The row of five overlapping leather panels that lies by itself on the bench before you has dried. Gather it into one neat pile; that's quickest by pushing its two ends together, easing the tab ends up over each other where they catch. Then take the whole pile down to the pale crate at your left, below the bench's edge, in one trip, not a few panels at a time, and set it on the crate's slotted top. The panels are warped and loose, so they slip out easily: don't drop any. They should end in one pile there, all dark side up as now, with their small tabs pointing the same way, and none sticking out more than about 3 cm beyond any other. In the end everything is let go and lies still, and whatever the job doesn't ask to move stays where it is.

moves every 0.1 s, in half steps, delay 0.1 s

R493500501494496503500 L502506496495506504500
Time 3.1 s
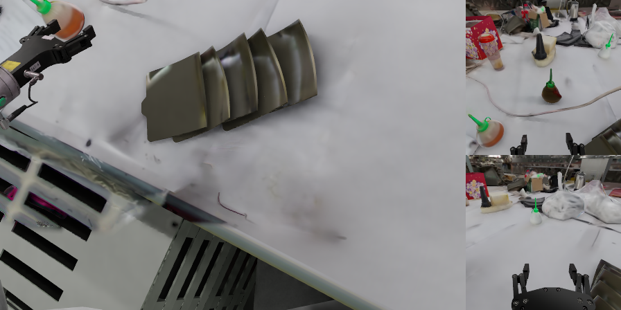C563 R539635331482526595598500518071e516629198 L374635348526557578594501467071e355623222

R484500500488494505500 L503510495493512508500
R474494502484490507500 L502514492489518512500
R465496501481486510500 L504518489488522514500
R462496502480484512500 L502516488487524516500
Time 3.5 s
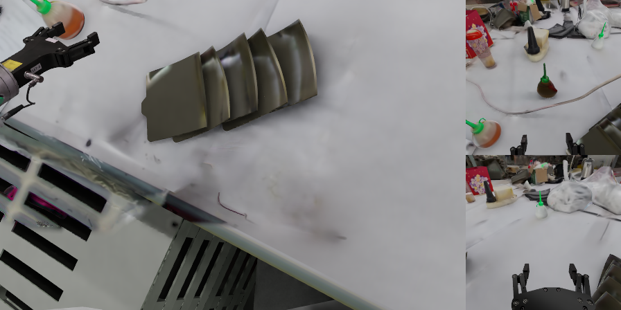C563 R535636331475536590597509524071e520628200 L376638346531564570590505456071e348618224

R460496503479484514500 L502516488486524517500
R456498505475482516500 L502512488486522517500
R453500506474482518500 L501512487486522517500
R451500505474482518500 L501512487487524516500
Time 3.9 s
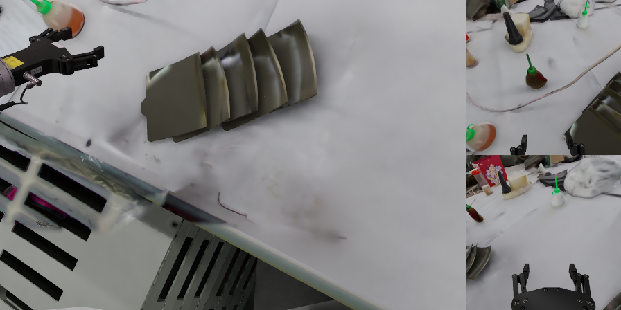C563 R526637331459547578591526532071e527627207 L377641343534574558580509441071e338609229

R447502505476480519500 L501510487487524516500
R446504507478480520500 L501510485486522517500
R446506507477480521500 L501508485488522518500e465440535
R442508507477478521500 L501508485487524516500e470442534
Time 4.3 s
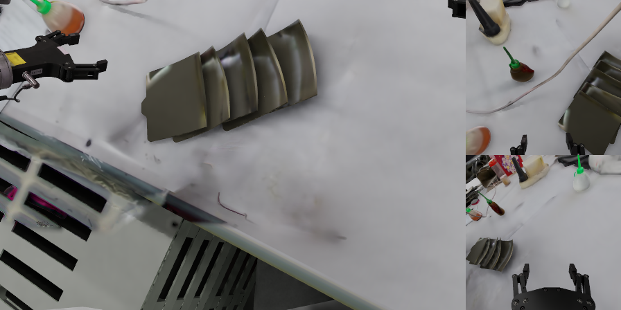C563 R514638331442552562581545538071e534625217 L378644339534583544568511427071e331600236

R442510507477478521500 L500508484487524516500
R442512507478480520500 L499508486490520515500
R443512508480482519500 L501508487490520515500
R450510507483484518500e525478541 L501508485488520514500
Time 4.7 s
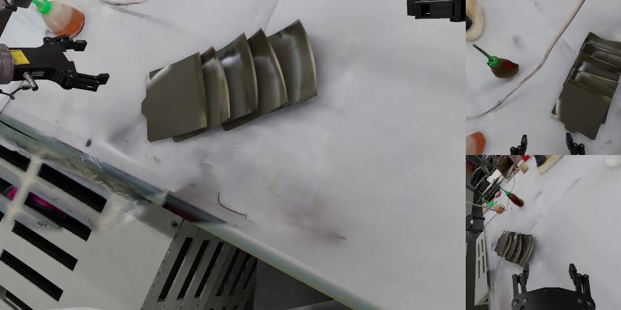C563 R502641332426551544567563540071e538622226 L378646335531590531554510416071e328591242

R459508505483486514500e529474534 L502508488489520512500
R462516502482486508500 L501510487491520513500
R453516502483484511500 L501512485488520514500
R455518503481486510500 L503516481487522516500e500472534
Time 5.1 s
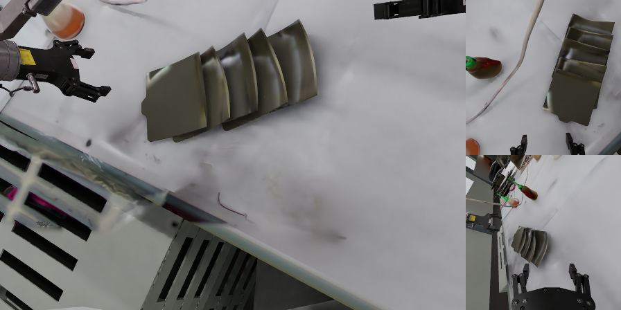C563 R491643332416546528554575538071e543616235 L379649331525595517538506408071e328587249

R457512504481488510500 L505518482488524514500e501470535
R465516501481488506500 L499518481488522514500
R466514500482490504500 L500518484488520514500
R470512502481492501500 L506518485492516511500
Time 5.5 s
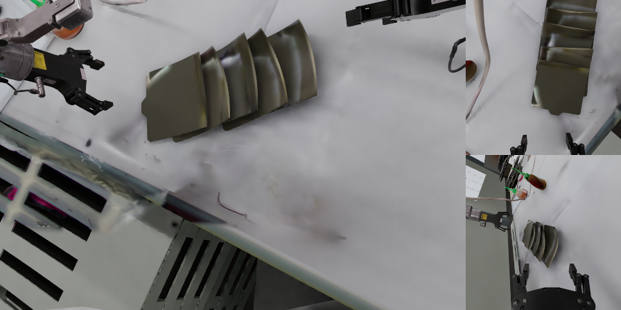C563 R482645332411544515546583531071e546611244 L379653327516599505524501403071e329583254

R472512501481492501500 L505516487493514508500e504482523
R477512501482494499500 L503518486492514507500e502478522
R478512499482494499500 L496516491492512510500
R480512498482494499500 L499518490492512510500
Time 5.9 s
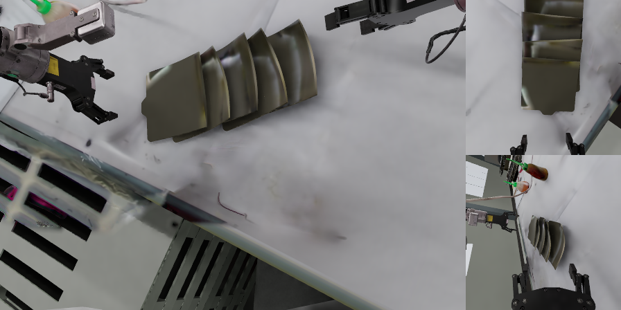C563 R477647332410543507544587523071e547605251 L379656324512599499516497401071e330582258

R482510499482496499500 L502520488493514508500
R482510499485498499500 L504518489494512506500e506484519
R485510499486498497500 L503514490494508506500e504480518
R488506498490498497500e500472525 L498508499497506505500
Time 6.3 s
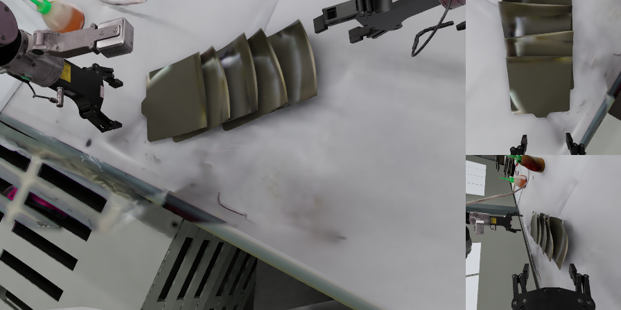C563 R473648331410543500543590513071e547599257 L380660322506600494508493401071e331581261

R491504500492498498500
R492506498489498499500
R488506498488498500500 Le497478505
R488506498489498499500 Le496472507
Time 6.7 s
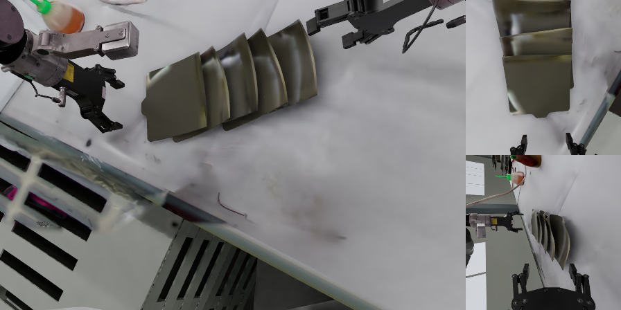C563 R471649331410543496543590507071e547595261 L380661321506600492507492401071e332579262

R489504499489500499500 L494496503
R496504500495500497500
hold
hold
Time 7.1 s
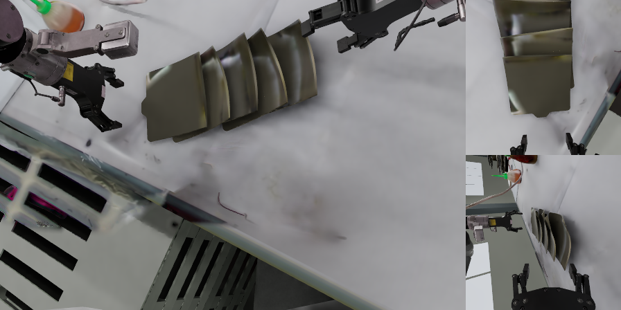C563 R470650331410544494543590503071e546593263 L379661322505600493507493401071e331577263

hold
hold
hold
hold
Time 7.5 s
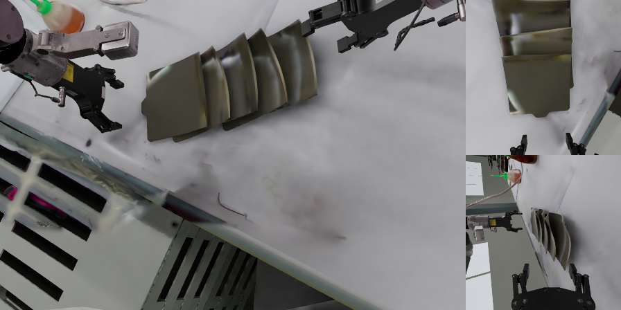C563 R470650331410544494544590503071e546593264 L379661322505600493507493401071e331577263

hold
R494520503 L501518498504498500500
R489540508499498502500 L502536496509496500500
R483550506 L505548491507496499500
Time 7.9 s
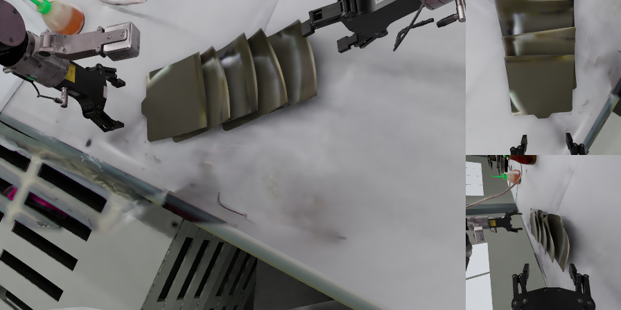C563 R469653332410543494543590503071e543593265 L380664322505600497508497400071e331578263

R482550508 L507548492506496501500
R470540504499498502500e458500527 L507536495
R461530501e460500524 L515526494e506502510
R455516498 L519516499e508498514
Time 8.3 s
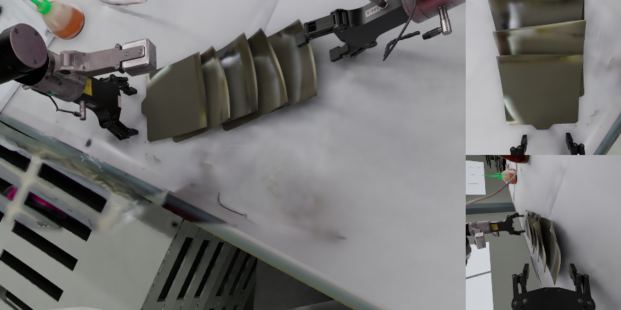C563 R463661333409542493542591503071e535595269 L382671321505600500510500400071e332580262

R450504495 L520506504
R445498493500498504500 L529502505
R441498491500496504500 L537502504
R451498494 L545500504
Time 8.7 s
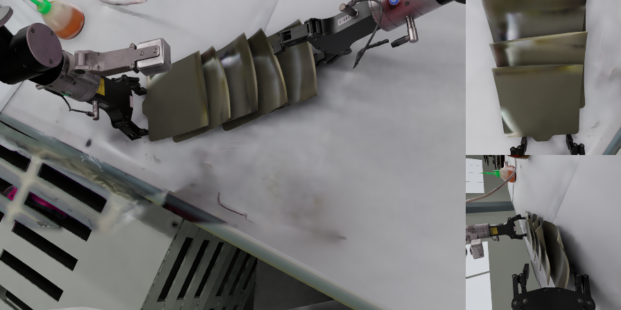C563 R453662332409542492541591504071e531596271 L387672322505600500510499401071e335581266

R462498495 L553500507
R478498495 L556500510
R490498497e497488510 L556500510
Re499484511 L555500512
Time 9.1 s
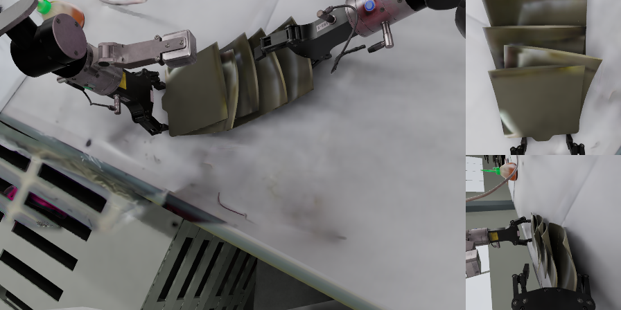C563 R448662332409540492540592503071e529597271 L398672323505600500510500401071e340584271

R503502499 L556500510
L555500512
L555500512
R498500495 L556500510e537500532
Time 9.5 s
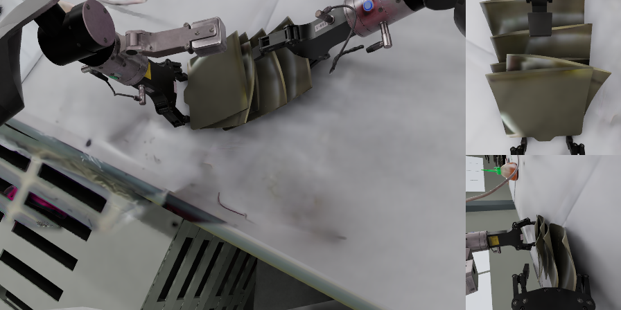C563 R448662332409541491541591504071e530595272 L409672326505600500510500401071e347586277

R496500491 L556500510e537498532
R494500490e507488504 L552498510502502496500
R495498493e505484507 L546500507502500492500
R499500493 L537500504501500494500
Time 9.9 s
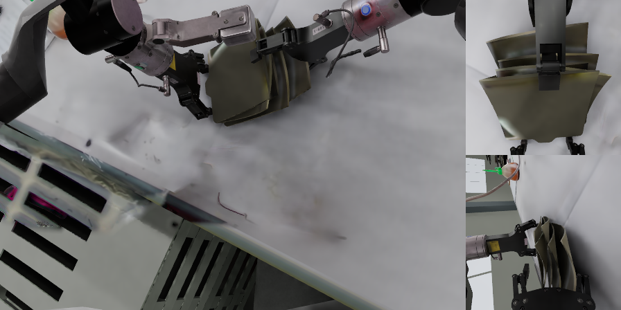C563 R447662330409541492540591504071e531595272 L419672327508600501510500400071e352587281

R498500495 L529502502500500496500
R497500494 L525500500500500496500
R493498492 L525500500499500493500
R491498491 L527498501499500493500
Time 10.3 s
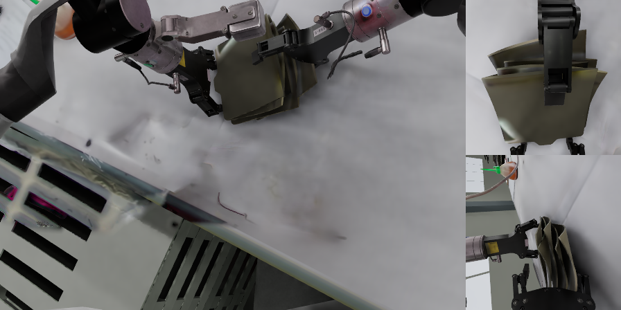C563 R447662329409542492541591504071e532594272 L423672328511599501510500400071e354588281

R494498494 L513500501
R496500495e501488507 L512500500
R494498494e501486507 L514502499499500497500
R496500491 L518502501
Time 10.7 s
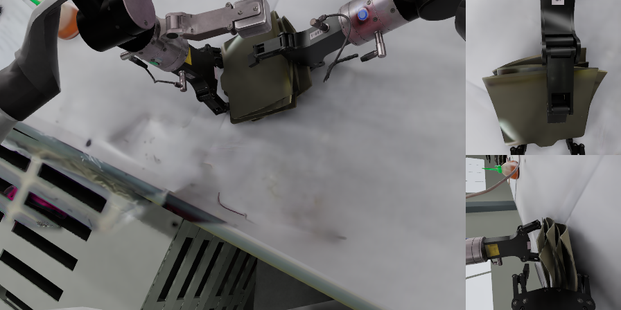C563 R446661329409541492541591504071e532593272 L426671328512599501510500401071e355589282

R497500494 L512502500
R498500495 L507502499
R497500496 L505502498
R497500496 L505500498
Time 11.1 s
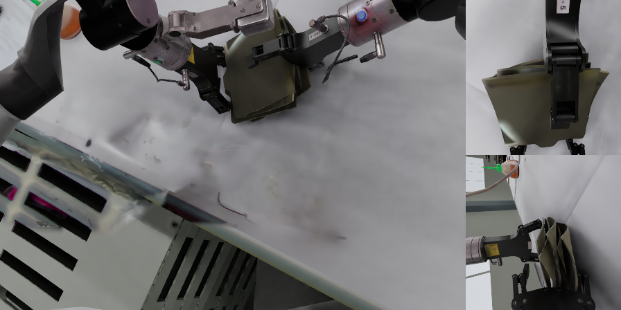C563 R446661329409541492541591504071e533592273 L427672328513599501510500401071e356590282

R497502496 L505500498
R497502496 L505502498
L505502498
L505502498
L505500498
L505500498
L505502498
L505502498
L505502498
L505500498
R499500497499500502460 L505500498
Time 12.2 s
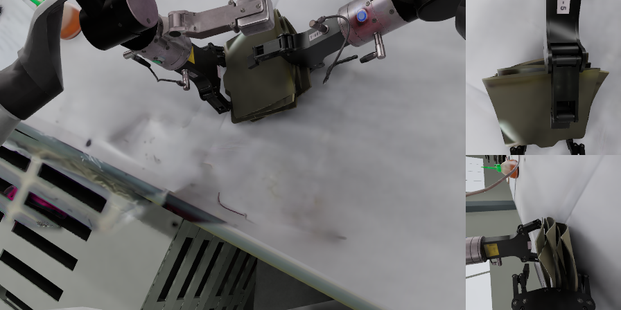C563 R446661329409541492541591504071e533592273 L427672328513599501510500401071e356590282

R499500497499500502460 L505502498
R496498498499500502460 L505502498
R491492500501500503460 L505502498
R491492500501500503460 L505502498
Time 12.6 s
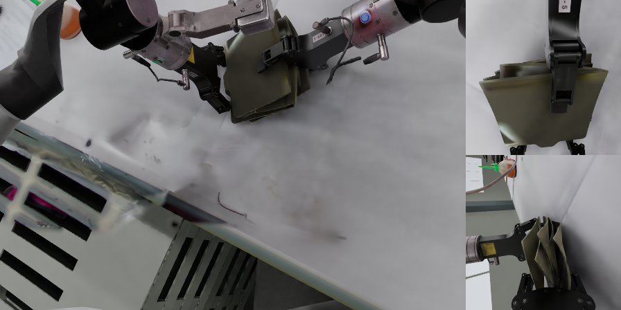C563 R447663328410542492542591503042e533592273 L427671328513599501510500401071e356590282

R491490500500498504460e495490509 L505502498
R491490500500498504460e494488511 L495492497511512492500
R490492501 L485482494520520484500
R490480506502500501465 L476478489524522481500
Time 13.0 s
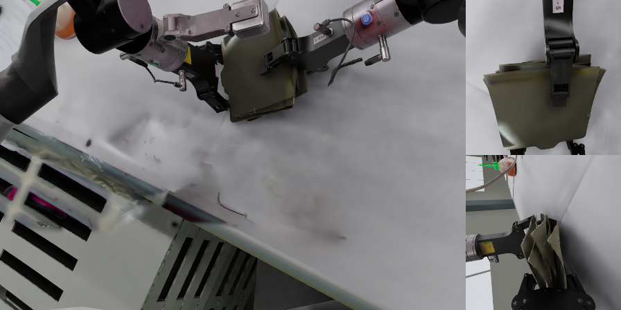C563 R446662327409541490541591503032e533591273 L425670329518598508504507400071e351589278

R496474507502502501469 L477478487523524483500
R503468506501502503469 L477478487525522484500
R507466508502502505469 L474480490527520485500
R507464508500500512490 L469482490526520487500
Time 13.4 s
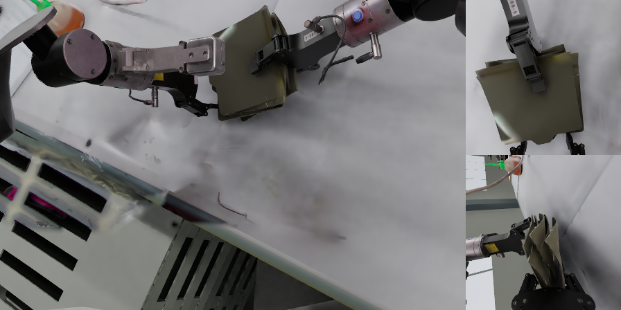C563 R445657327409539490539592504032e534589273 L421665328532592522490527404071e338586267

R505462507499500515490 L469484490525518488500
R508468507499502515490 L471484491526516489500
R505468503500500516490 L474484490526516489500
R507472499499500515490e503490504 L476484489526516489500
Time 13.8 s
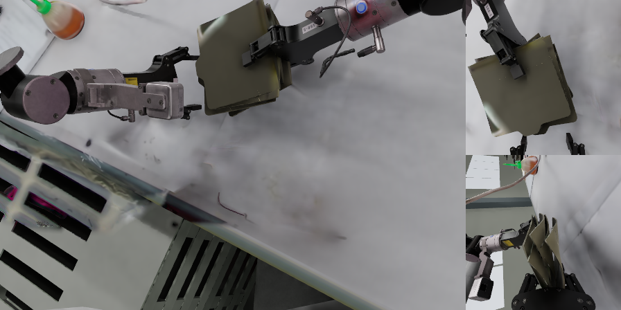C563 R444649326405528488528596503032e535589273 L416661327544583535481547414071e329581256

R506472497499502515490e505490503 L479482488526518489500
R508474493499500513490 L484480484526518489500
R508474490499500515490 L485480485526518489500
R505478491499500515490 L489480483526518489500
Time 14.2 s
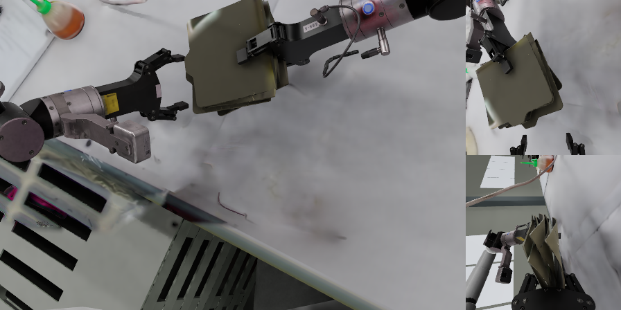C563 R444643324402516488516599502032e536589273 L413655326556569545475566429071e324575247

R504480489498500517490 L490480485528518490500
R504482493498500517490 L495482484527520492500
R506488497499500515490 L497482485525520491500
R505494503500502509490 L497482489525522491500
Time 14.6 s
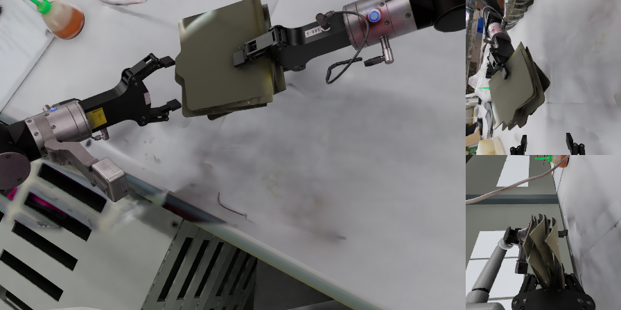C563 R444639321401504486504600500032e536590272 L413649323568554549472581449071e321571242

R504500505 L497484489525522491500
R504500505 L499482490524522490500
R506500506 L501482489524522490500
R506500506 L502482492522524489500
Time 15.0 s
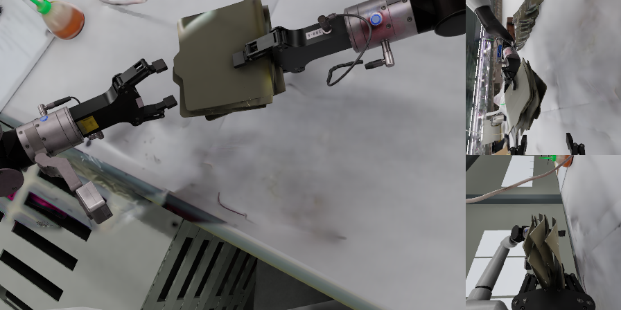C563 R444640321401503486503600500032e536591272 L414644321580539545472591471071e321571241

R504500505 L505484491519524490500
R503500504 L501492498512514495500
L503492499509512496500
L504486497510514494500
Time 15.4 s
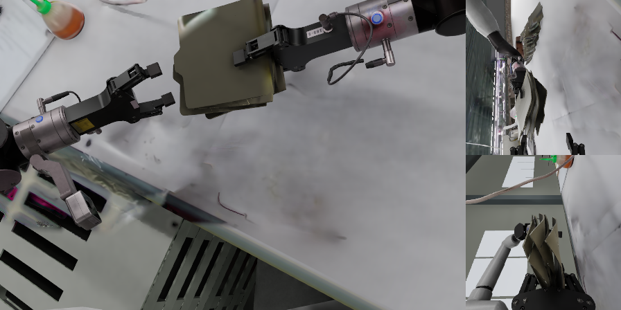C563 R444639322401503487503600500032e536591272 L415641319588530537474595485071e322572243

L503486499511514492500
L503490499510512494500
L504492500507512495500
L505488498507512495500
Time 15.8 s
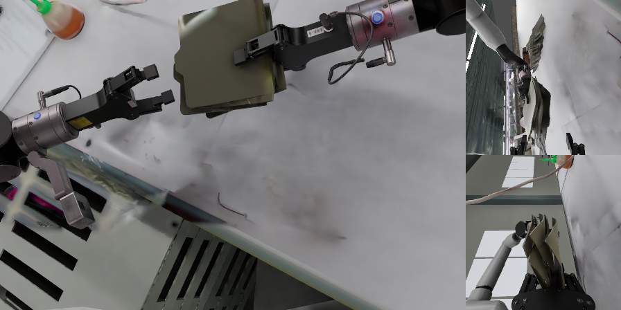C563 R444639322401503487503600500032e536591272 L416638318592524530477597493071e323574244

L504490500507510495500
L502496501504506497500
hold
hold
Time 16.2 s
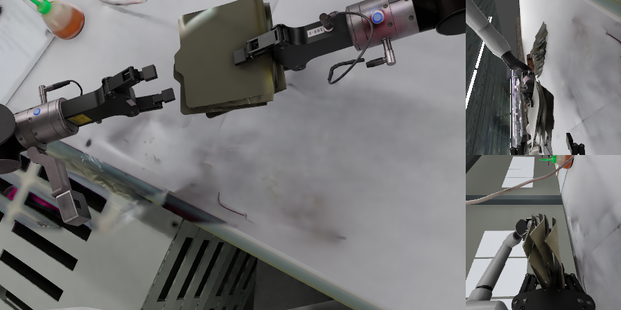C563 R444639322401503487503600500032e536591272 L417637318594521526479598497071e323576246

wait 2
L522504510504500502500
L542508514508502502500
L553508515509502500500
L547508514506502501500
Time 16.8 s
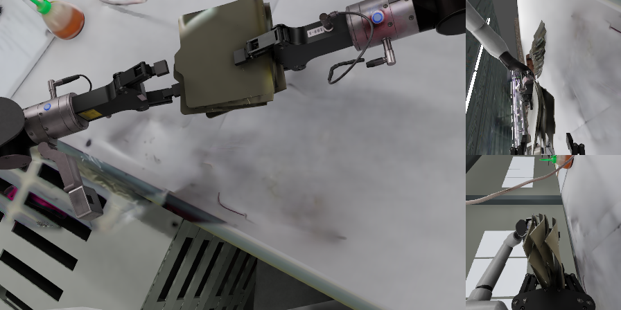C563 R444639322401503487503600500032e536591272 L423638320594520527478598502071e325578248

L534506512505502503500
R500500500500500500514 L526504510
R500500500500500500506 L523504508
L521504507
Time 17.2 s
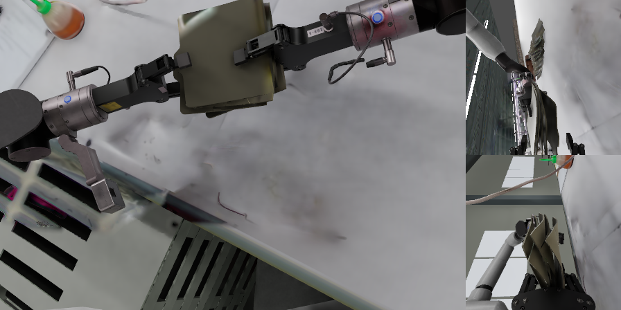C563 R445640322401503487503600500039e536591272 L430640322594521526477597504071e327582252

L514504508
L515502506
L516500504
L514500503
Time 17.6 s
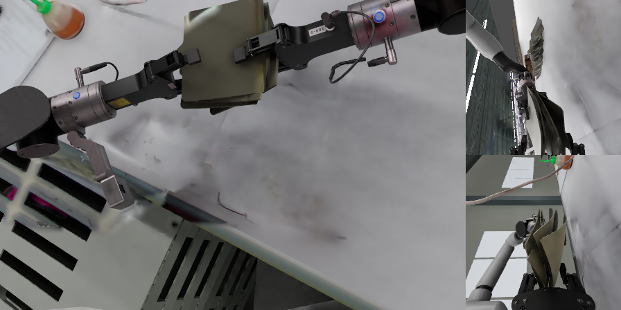C563 R445640322401503487503600500038e536591272 L432640323594521526477597504071e328583253

L511502504500498500460
L513502505500498500460
L509502500498500499460
L505500498498500499460
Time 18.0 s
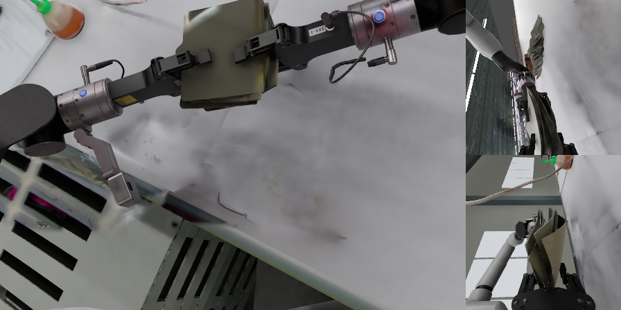C563 R445640322401503487503600500038e536591272 L434641324594521527477597504031e329584254

L504498500501500498470
L504496500501500498475
L504496500501500498475
L504496500501500498475
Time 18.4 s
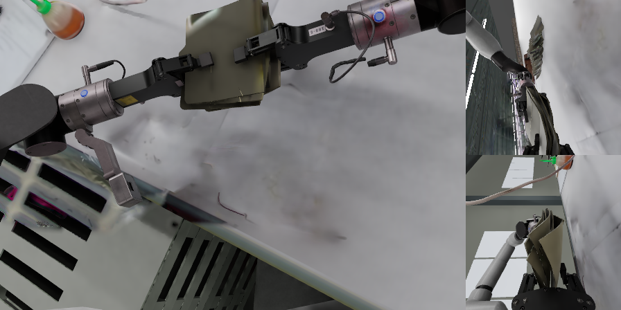C563 R445640322401503487503600500038e536591272 L434641324594521527477597504026e329584254

L504496500
L503496499
L503496499
L503496499
L503496499
L503496499
L503498499
L503498499
L503496499
L503496499
L503498499
L503498499
L503496499
R503500499500500500533 L503496499
R507500499500500500533 L503498499
R518500501500500500523 L492502498499496502490
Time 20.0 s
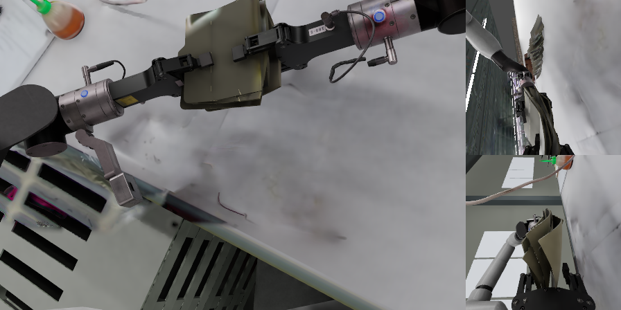C563 R445639322401503487503600500065e536591272 L434641324594521527477597504024e329584253

R529500502500500500506 L480506496499492502490
R540502506 L458516493500484504490
R548504513 L442522489499480506490
R545504513 L433524481496478507490
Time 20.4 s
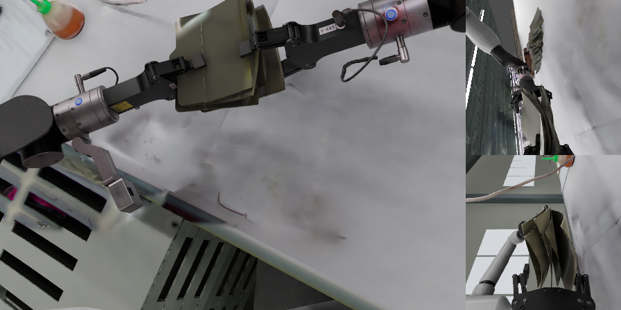C563 R450639322401502486502600500070e537590271 L428641323591522536476597503023e326581250

R537502511 L427524478497476505490
R525502509 L425522475496476503490
R515504506 L424520472495478502490
R511504506 L424518472495480502490
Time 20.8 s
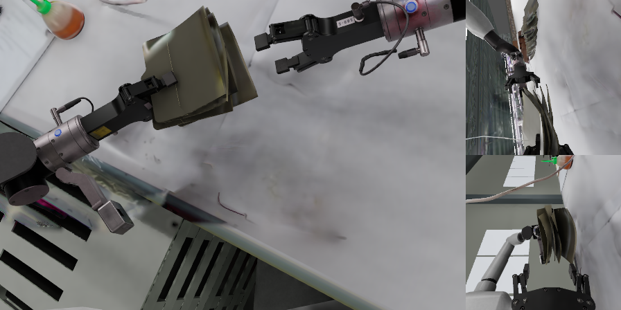C563 R454639322401502486502600500070e538589271 L414644320583523551475597497023e322574242

R509504505 L427516471495480502490
R509504505 L425514470495478502490
R509504505 L426512469493480501490
R507504504 L427512467493482501490
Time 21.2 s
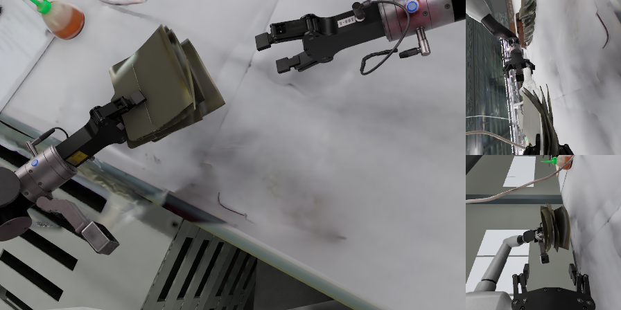C563 R454639323401503487503600500070e538589271 L400645315575523562477597491023e320567237

R504500502 L426512469494480499490
R502500501 L427512467494480499490
L428512465492482498490
L427510467492482498490
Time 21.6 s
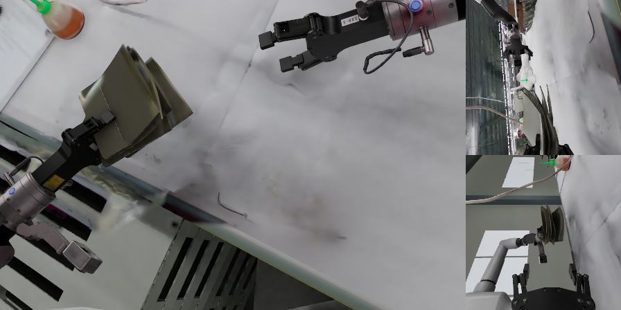C563 R455639323401503487503600500070e538589271 L387646309567523571482597485023e319560233

L425510466492482498490
L425510466491484500490
L424512468491484500490
L424510468492482498490
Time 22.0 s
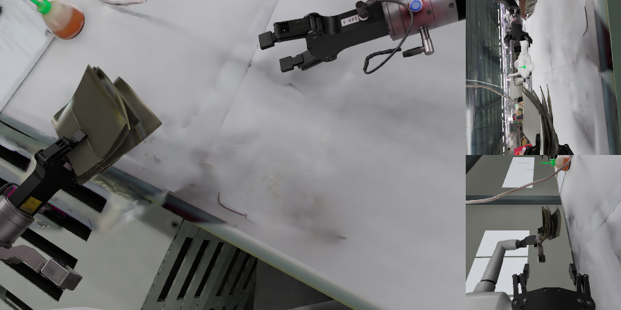C563 R455639323401503487503600500070e538589271 L373646303558525577487597478023e319555231

L425512466491482500490
L425512466489482499490
L425512466489484499490e503480506
L425514466491484500490e502484508
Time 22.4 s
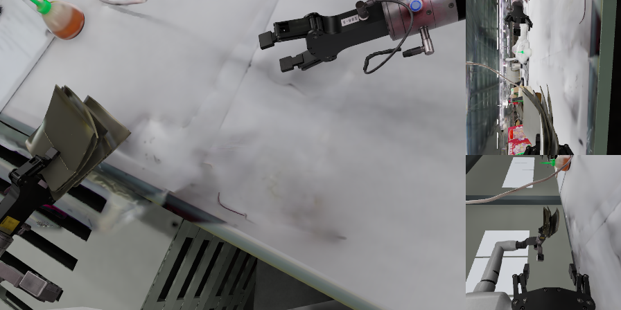C563 R455639323401503487503600500070e538589271 L359647298549527583494596472023e319552230

L425516466489484499490
L427516467489482499490
L424514468491482500490
L426516469488484500490
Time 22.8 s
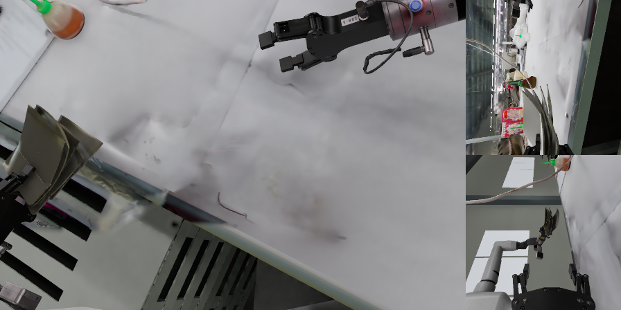C563 R455639323401503487503600500070e538589271 L344650291537532587501594465023e320550231

L425516470488482500490
L425516470490482501490
L428520469490482501490
L426522473490482501490
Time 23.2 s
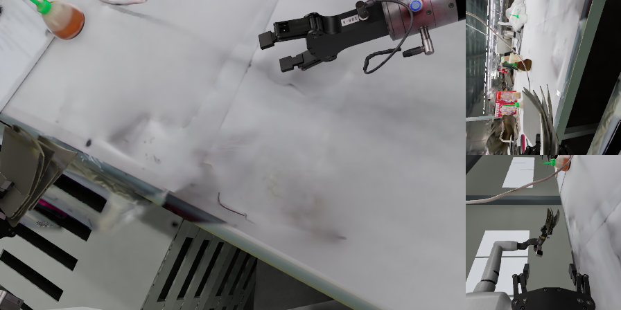C563 R455639323401503487503600500070e538589271 L331653287527536589506592461023e320550231

L428524474490482501490
L428526474489480503490
L431528476489480503490
L433532477488480505490
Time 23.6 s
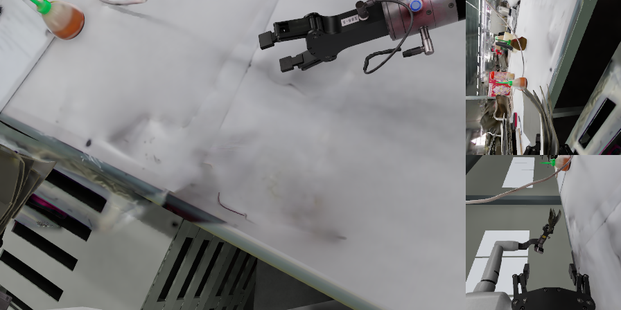C563 R455639323401503487503600500070e538589271 L318658283513542590512589456022e319552231

L434536480490480506490
L437540481490480506490
L438544484489480508490
L445552488491478509490
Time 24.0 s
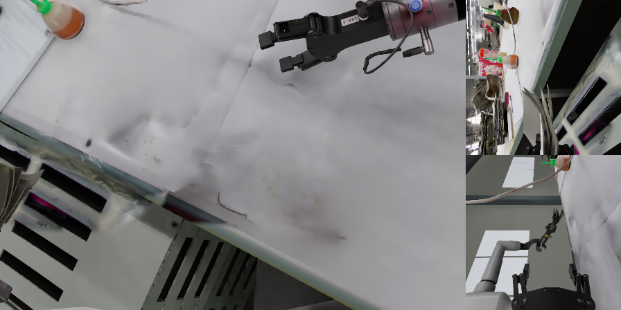C563 R455639323401503487503600500070e538589271 L305666280497548588516587453022e319557232

L450556491492478510490
L462564498494478511490
L469564503495478513490
L479568509495480513490
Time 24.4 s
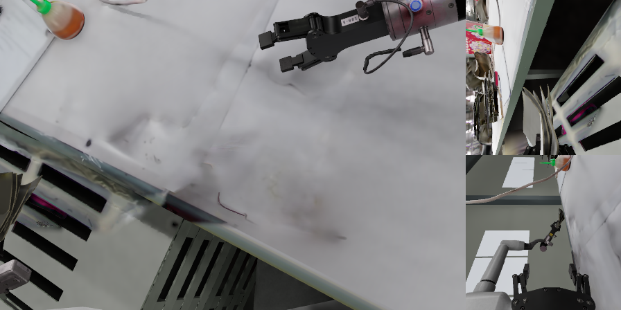C563 R455639323401503487503600500070e538589271 L297678279478551583518586452022e320566233

L482568513497480514490
L488562514499482513490
L492552514500484512490
L492542511501488510490
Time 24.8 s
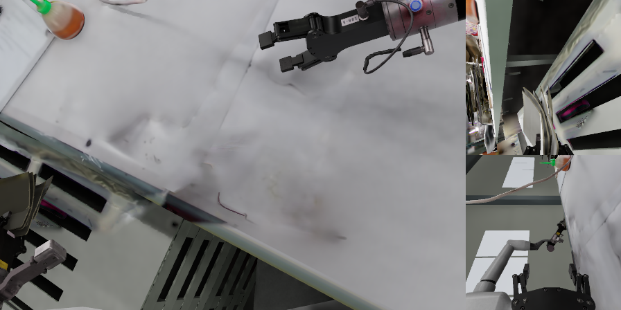C563 R455639323401503487503600500070e538589271 L294691281462549578516587453022e322578235

L493520508502494505490
L494516503
L490518501
L493520501
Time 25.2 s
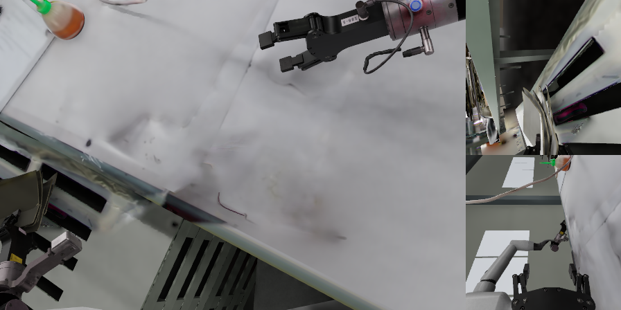C563 R455639323401503487503600500070e538589271 L294696283459548578516588455022e324585235

L492518498
L492514498
L493512496
L492512498
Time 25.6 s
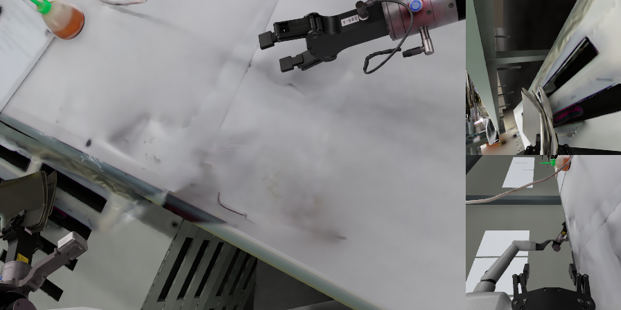C563 R455639323401503487503600500070e538589271 L294699283459547578516588455022e325588235

L492514498
L492510498
L493504496e500502488
L492500498e497498489
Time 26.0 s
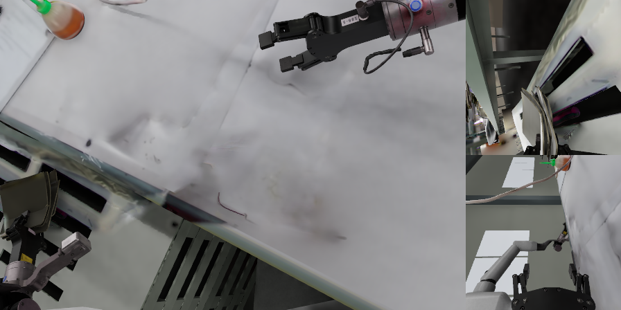C563 R455639323401503487503600500070e538589271 L294701283459547578516588455022e326590235

L491500495
L491500495
L491498495
L494498499
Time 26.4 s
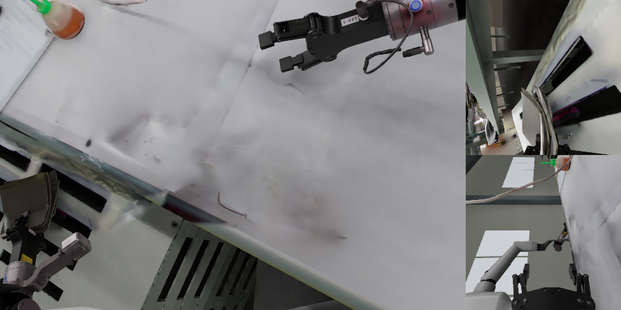C563 R455639323401503487503600500070e538589271 L294702283459548578516588455022e326591234

L496498500
hold
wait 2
L498506499
L498514499
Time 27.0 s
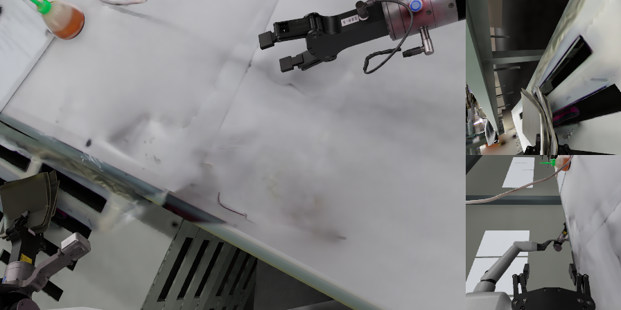C563 R455639323401503487503600500070e538589271 L294702283459548578516588454022e326591234

L497516501500500500514
L497514501
L500506504498500499512
L506500506
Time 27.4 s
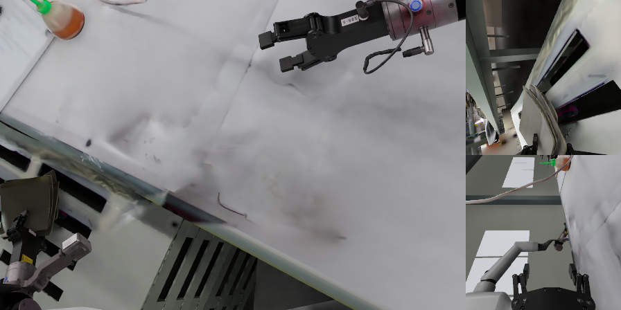C563 R455639323401503487503600500070e538589271 L292704282459548577515587454035e327592234

L506494506501500498511
L508494502501500498510
L514494492501500498515
L517494482500500500510
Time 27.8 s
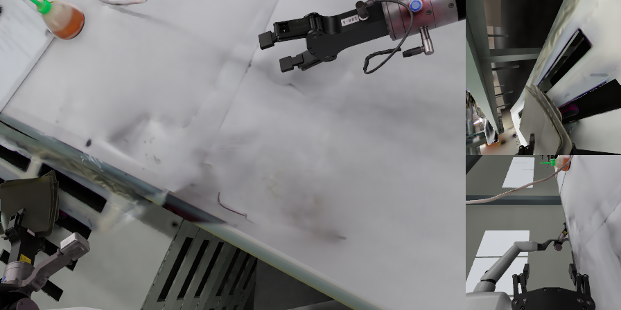C563 R455639323401503487503600500070e538589271 L292702282459548578515588454047e326591234

L521498461498502499511
L523498449499502497506
L525498445499500497505e497498473
L525498450e497498473
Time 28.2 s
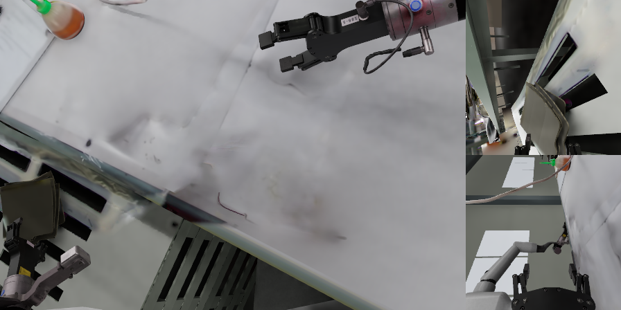C563 R455639323401503487503600500070e538589271 L296701274459548578515587454058e325590232

L520496456
L513500475
L517484473
L520466459
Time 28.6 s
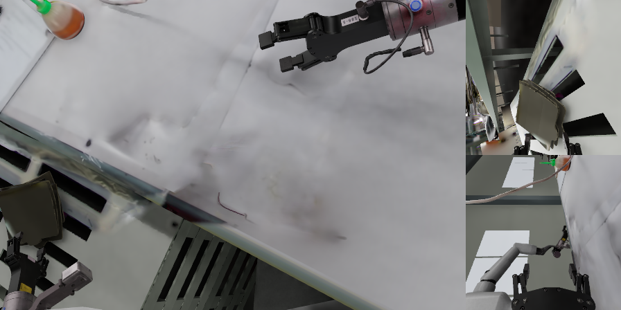C563 R455639323401503487503600500070e538589271 L298698268458547578515588455059e325588229

L516480467
L511498488
L509502500
L509502500
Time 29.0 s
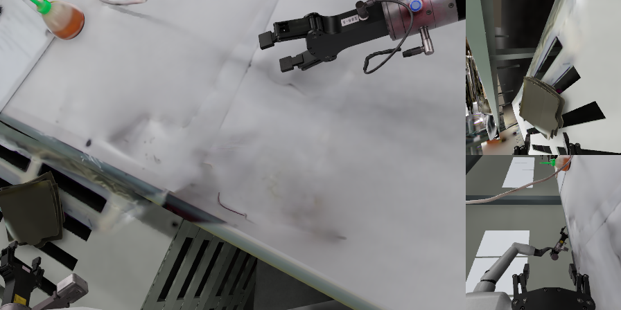C563 R455639323401503487503600500070e538589271 L299696263459548577515587454059e323586228

L506502501
L506502501
L506502501
L506502501
hold
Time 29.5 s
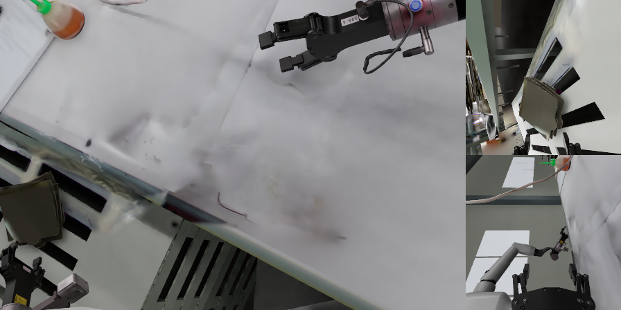C563 R455639323401503487503600500070e538589271 L299696263459548577516587454059e323586228

hold
hold
L498504499488502493460
L497510496474502488460
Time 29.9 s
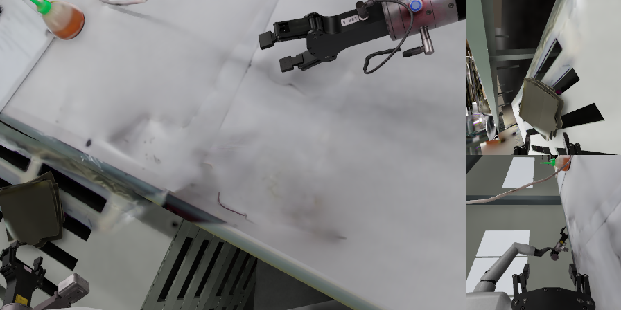C563 R455639323401503487503600500070e538589271 L300697263461552576518585451048e323583229

L491508500469502485460
L495512502469504485471
L494514503471504486484
L495516502472502485500
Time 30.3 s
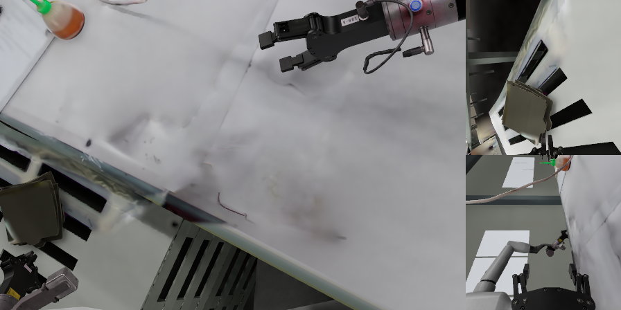C563 R455639323401503487503600500070e538589271 L299701262469572562524569432000e320574231

L494516503472502485500
L493516505471502486500
L492516507471502486500
L491516509472502485500
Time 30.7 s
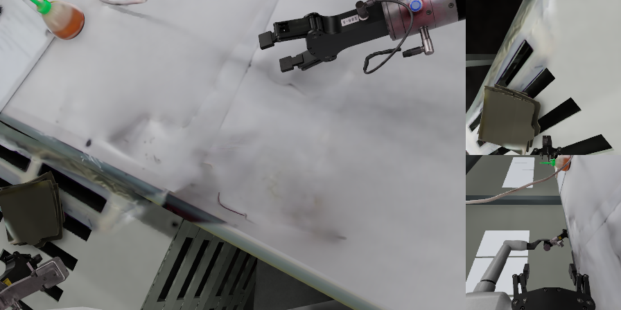C563 R455639323401503487503600500070e538589271 L300706261481589541531545416000e320568233

L490516510471502486500
L491516513471502486500
L490512518474502486500
L491510520474502486500
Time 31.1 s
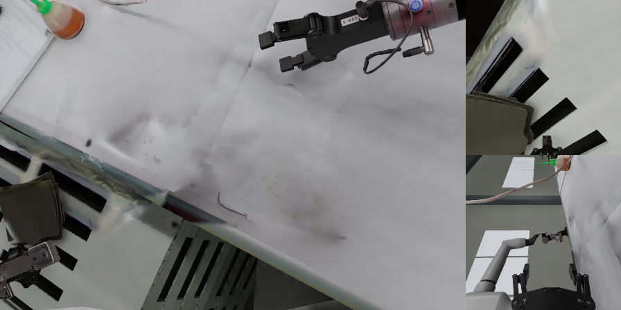C563 R455639323401503487503600500070e538589271 L299709261491597523533525409000e320568234

L490506526484502491500
L488500534
L493500517
L495500513
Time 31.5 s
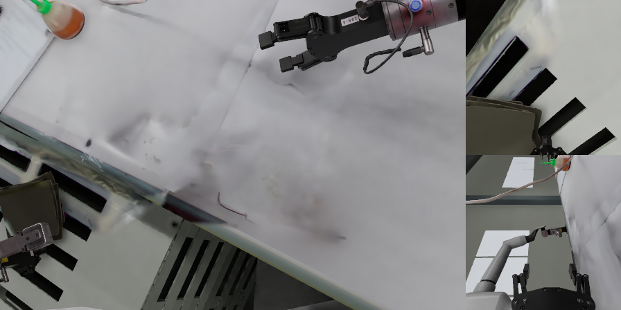C563 R455639323401503487503600500070e538589271 L297710265494599516533517407000e320570235

L495500513
L495498518
L495500513
L495500513
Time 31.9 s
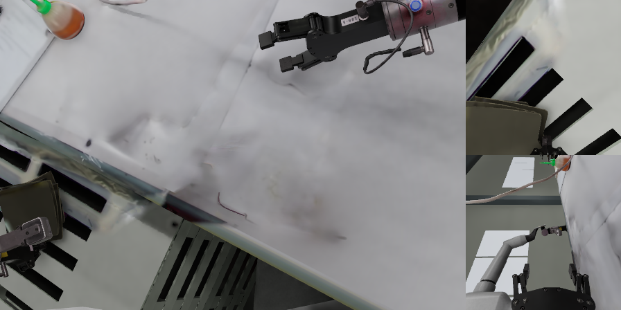C563 R455639323401503487503600500070e538589271 L297710268495599516533517407000e320571235

L495500513
L494498515
L495498509
L497498505
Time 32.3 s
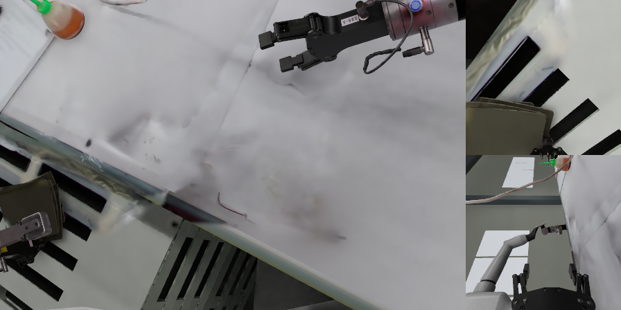C563 R455639323401503487503600500070e538589271 L296710270495599516533517407000e320572235

hold
hold
L503498486
L507496470
L509502459
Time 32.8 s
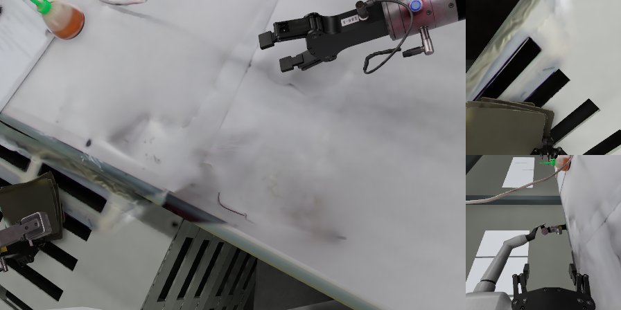C563 R455639323401503487503600500070e538589271 L297710268495598517533518407000e320571235

L508508461
L504512480
L499516493
L496512507
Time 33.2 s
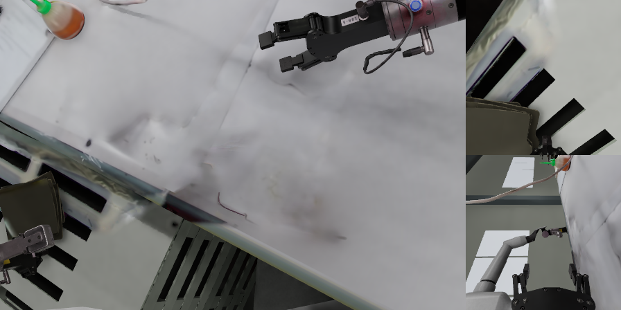C563 R455639323401503487503600500070e538589271 L298712264495598516533517407000e320571235

L494504515
L493500521
L500500500
L500500500
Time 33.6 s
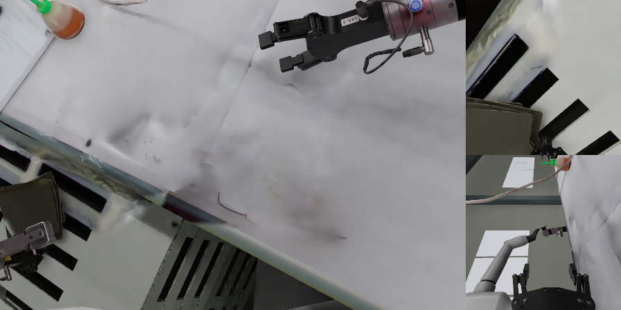C563 R455639323401503487503600500070e538589271 L297712266494598517533518407000e320572235

L502500492
hold
hold
L503496495494500499500
L507490492489500499500
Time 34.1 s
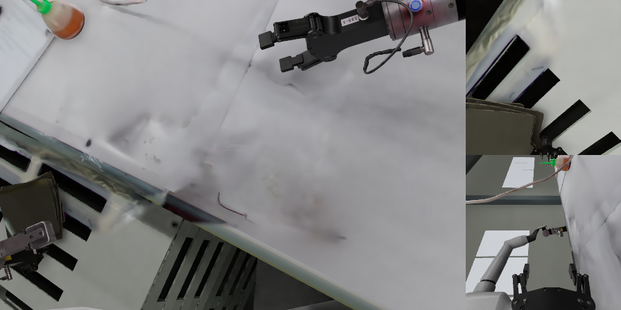C563 R455639323401503487503600500070e538589271 L298712265495599514533515407000e320572235

L520490502490500497500
L531494506489500496500
L533500511489500496500
L527502517493500496500
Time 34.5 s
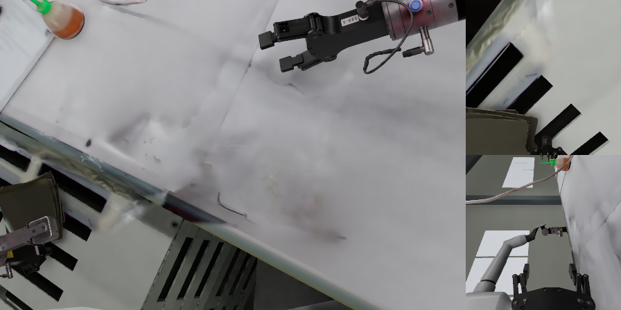C563 R455639323401503487503600500070e538589271 L302711265497600505533506406000e320571235

L514502519
L503502520
L493500521
L492500518
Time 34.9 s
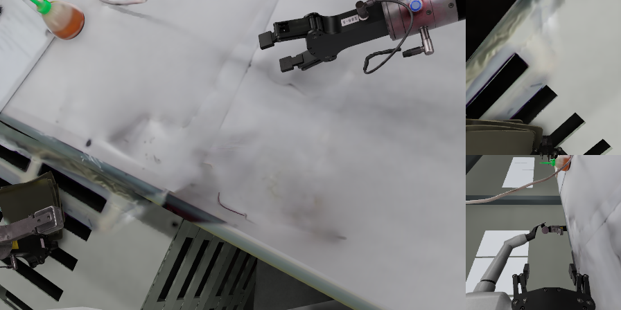C563 R455639323401503487503600500070e538589271 L304712268498600504533504406000e321573236

L494498515
L495500513
L494500515
L495500513
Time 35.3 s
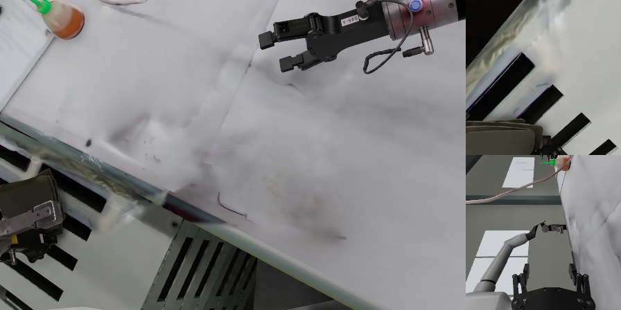C563 R455639323401503487503600500070e538589271 L303712270498600504533504406000e321574237

L495498513
L497498514
L496498511
L497500505
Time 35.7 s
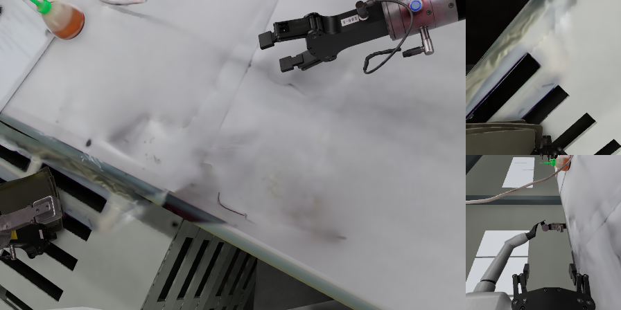C563 R455639323401503487503600500070e538589271 L303711272498600504533505406000e321575237

hold
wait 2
L498500508
L495500513
L496498511
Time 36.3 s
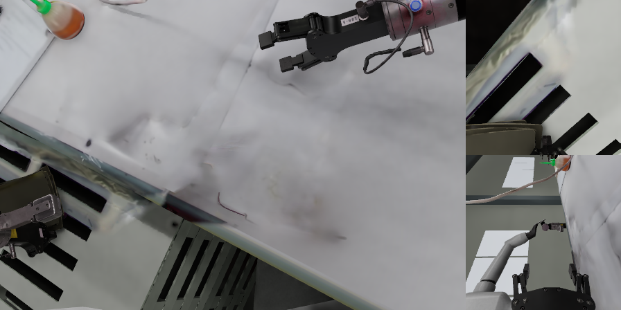C563 R455639323401503487503600500070e538589271 L302712273498600504533504406000e321575237

L495498513
L493498517
L494498515
L495498513
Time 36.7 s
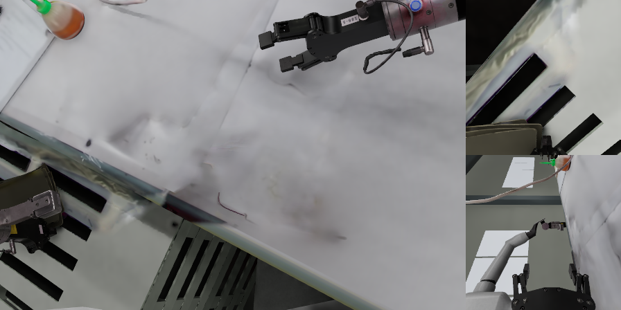C563 R455639323401503487503600500070e538589271 L302711275498600504533505406000e322576238

L497500510
L498500508
L500500504
hold
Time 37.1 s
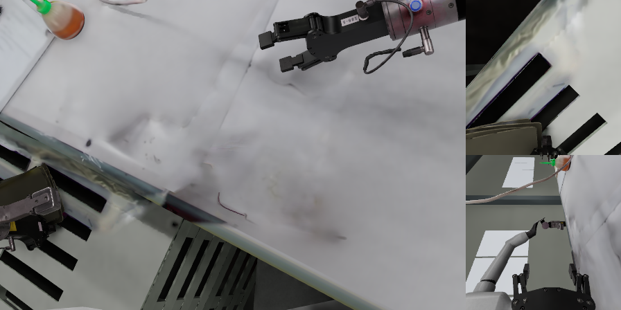C563 R455639323401503487503600500070e538589271 L301712276498600504533504406000e322576238

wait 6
L500494491
L503492481
L506472464500500500514
L511456451500500500510
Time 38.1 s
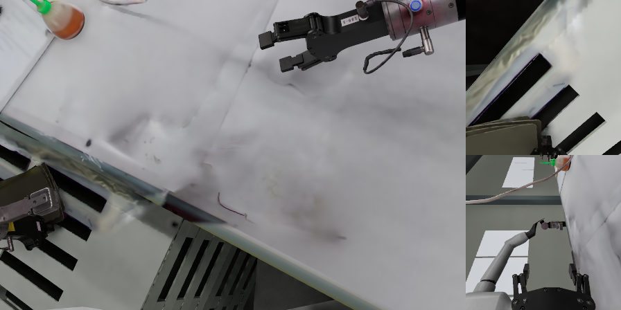C563 R455639323401503487503600500070e538589271 L302709275498600506533506406002e321571237

L502438451504500502538
L501428453505500503531
L497426460505500503540
L496430466505500503536
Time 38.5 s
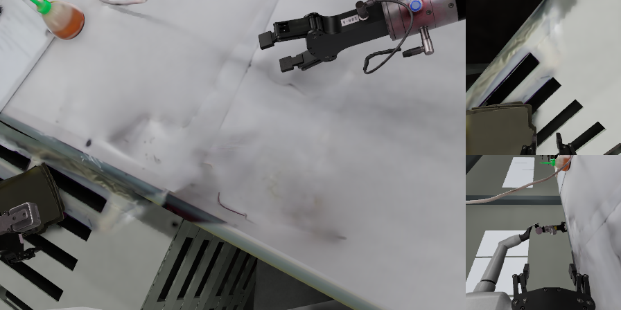C563 R455639323401503487503600500070e538589271 L302695268496599511533512406045e319558233

L498460478502500501525
L501490485498500499511
L506502489
L504502489
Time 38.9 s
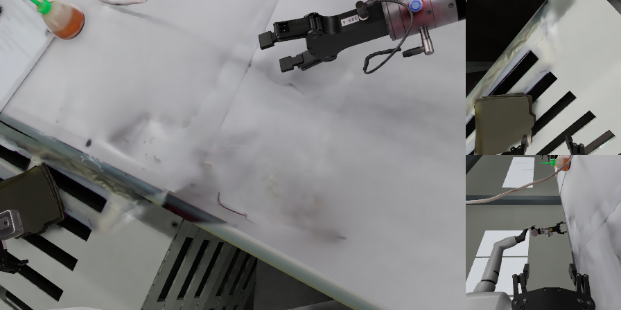C563 R455639323401503487503600500070e538589271 L301690267495599513533514407070e320551231

L503502490
L503502490
L504502493
L503502495
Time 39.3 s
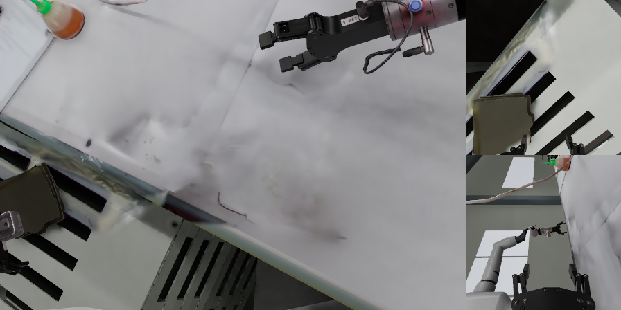C563 R455639323401503487503600500070e538589271 L301690266496599512533513407070e320551231

hold
hold
hold
hold
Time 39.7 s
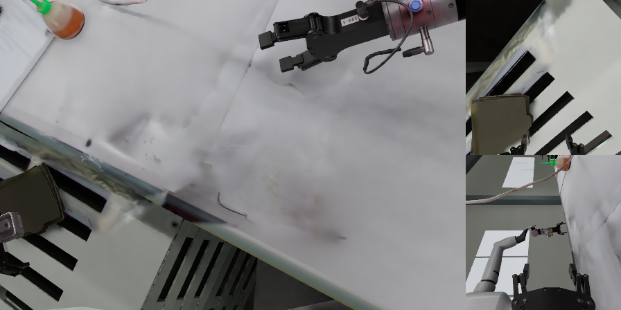C563 R455639323401503487503600500070e538589271 L301690265496599512533513407070e320551231

hold
hold
hold
hold
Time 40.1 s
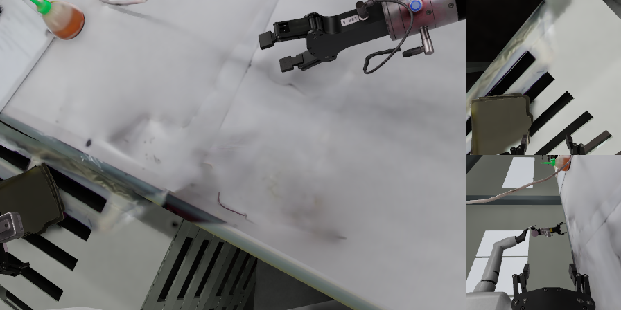C563 R455639323401503487503600500070e538589271 L301690265496599512533513407070e320551231

hold
hold
hold
hold
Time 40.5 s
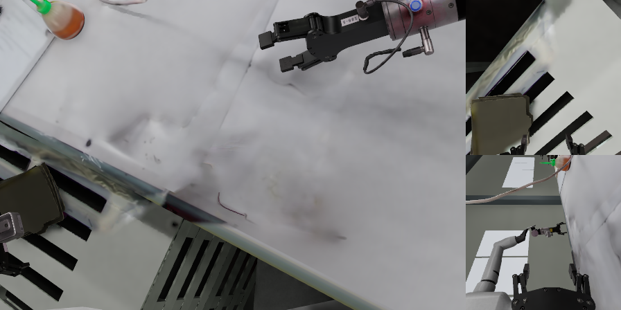C563 R455639323401503487503600500070e538589271 L301690265496599512533513407070e320551231

done
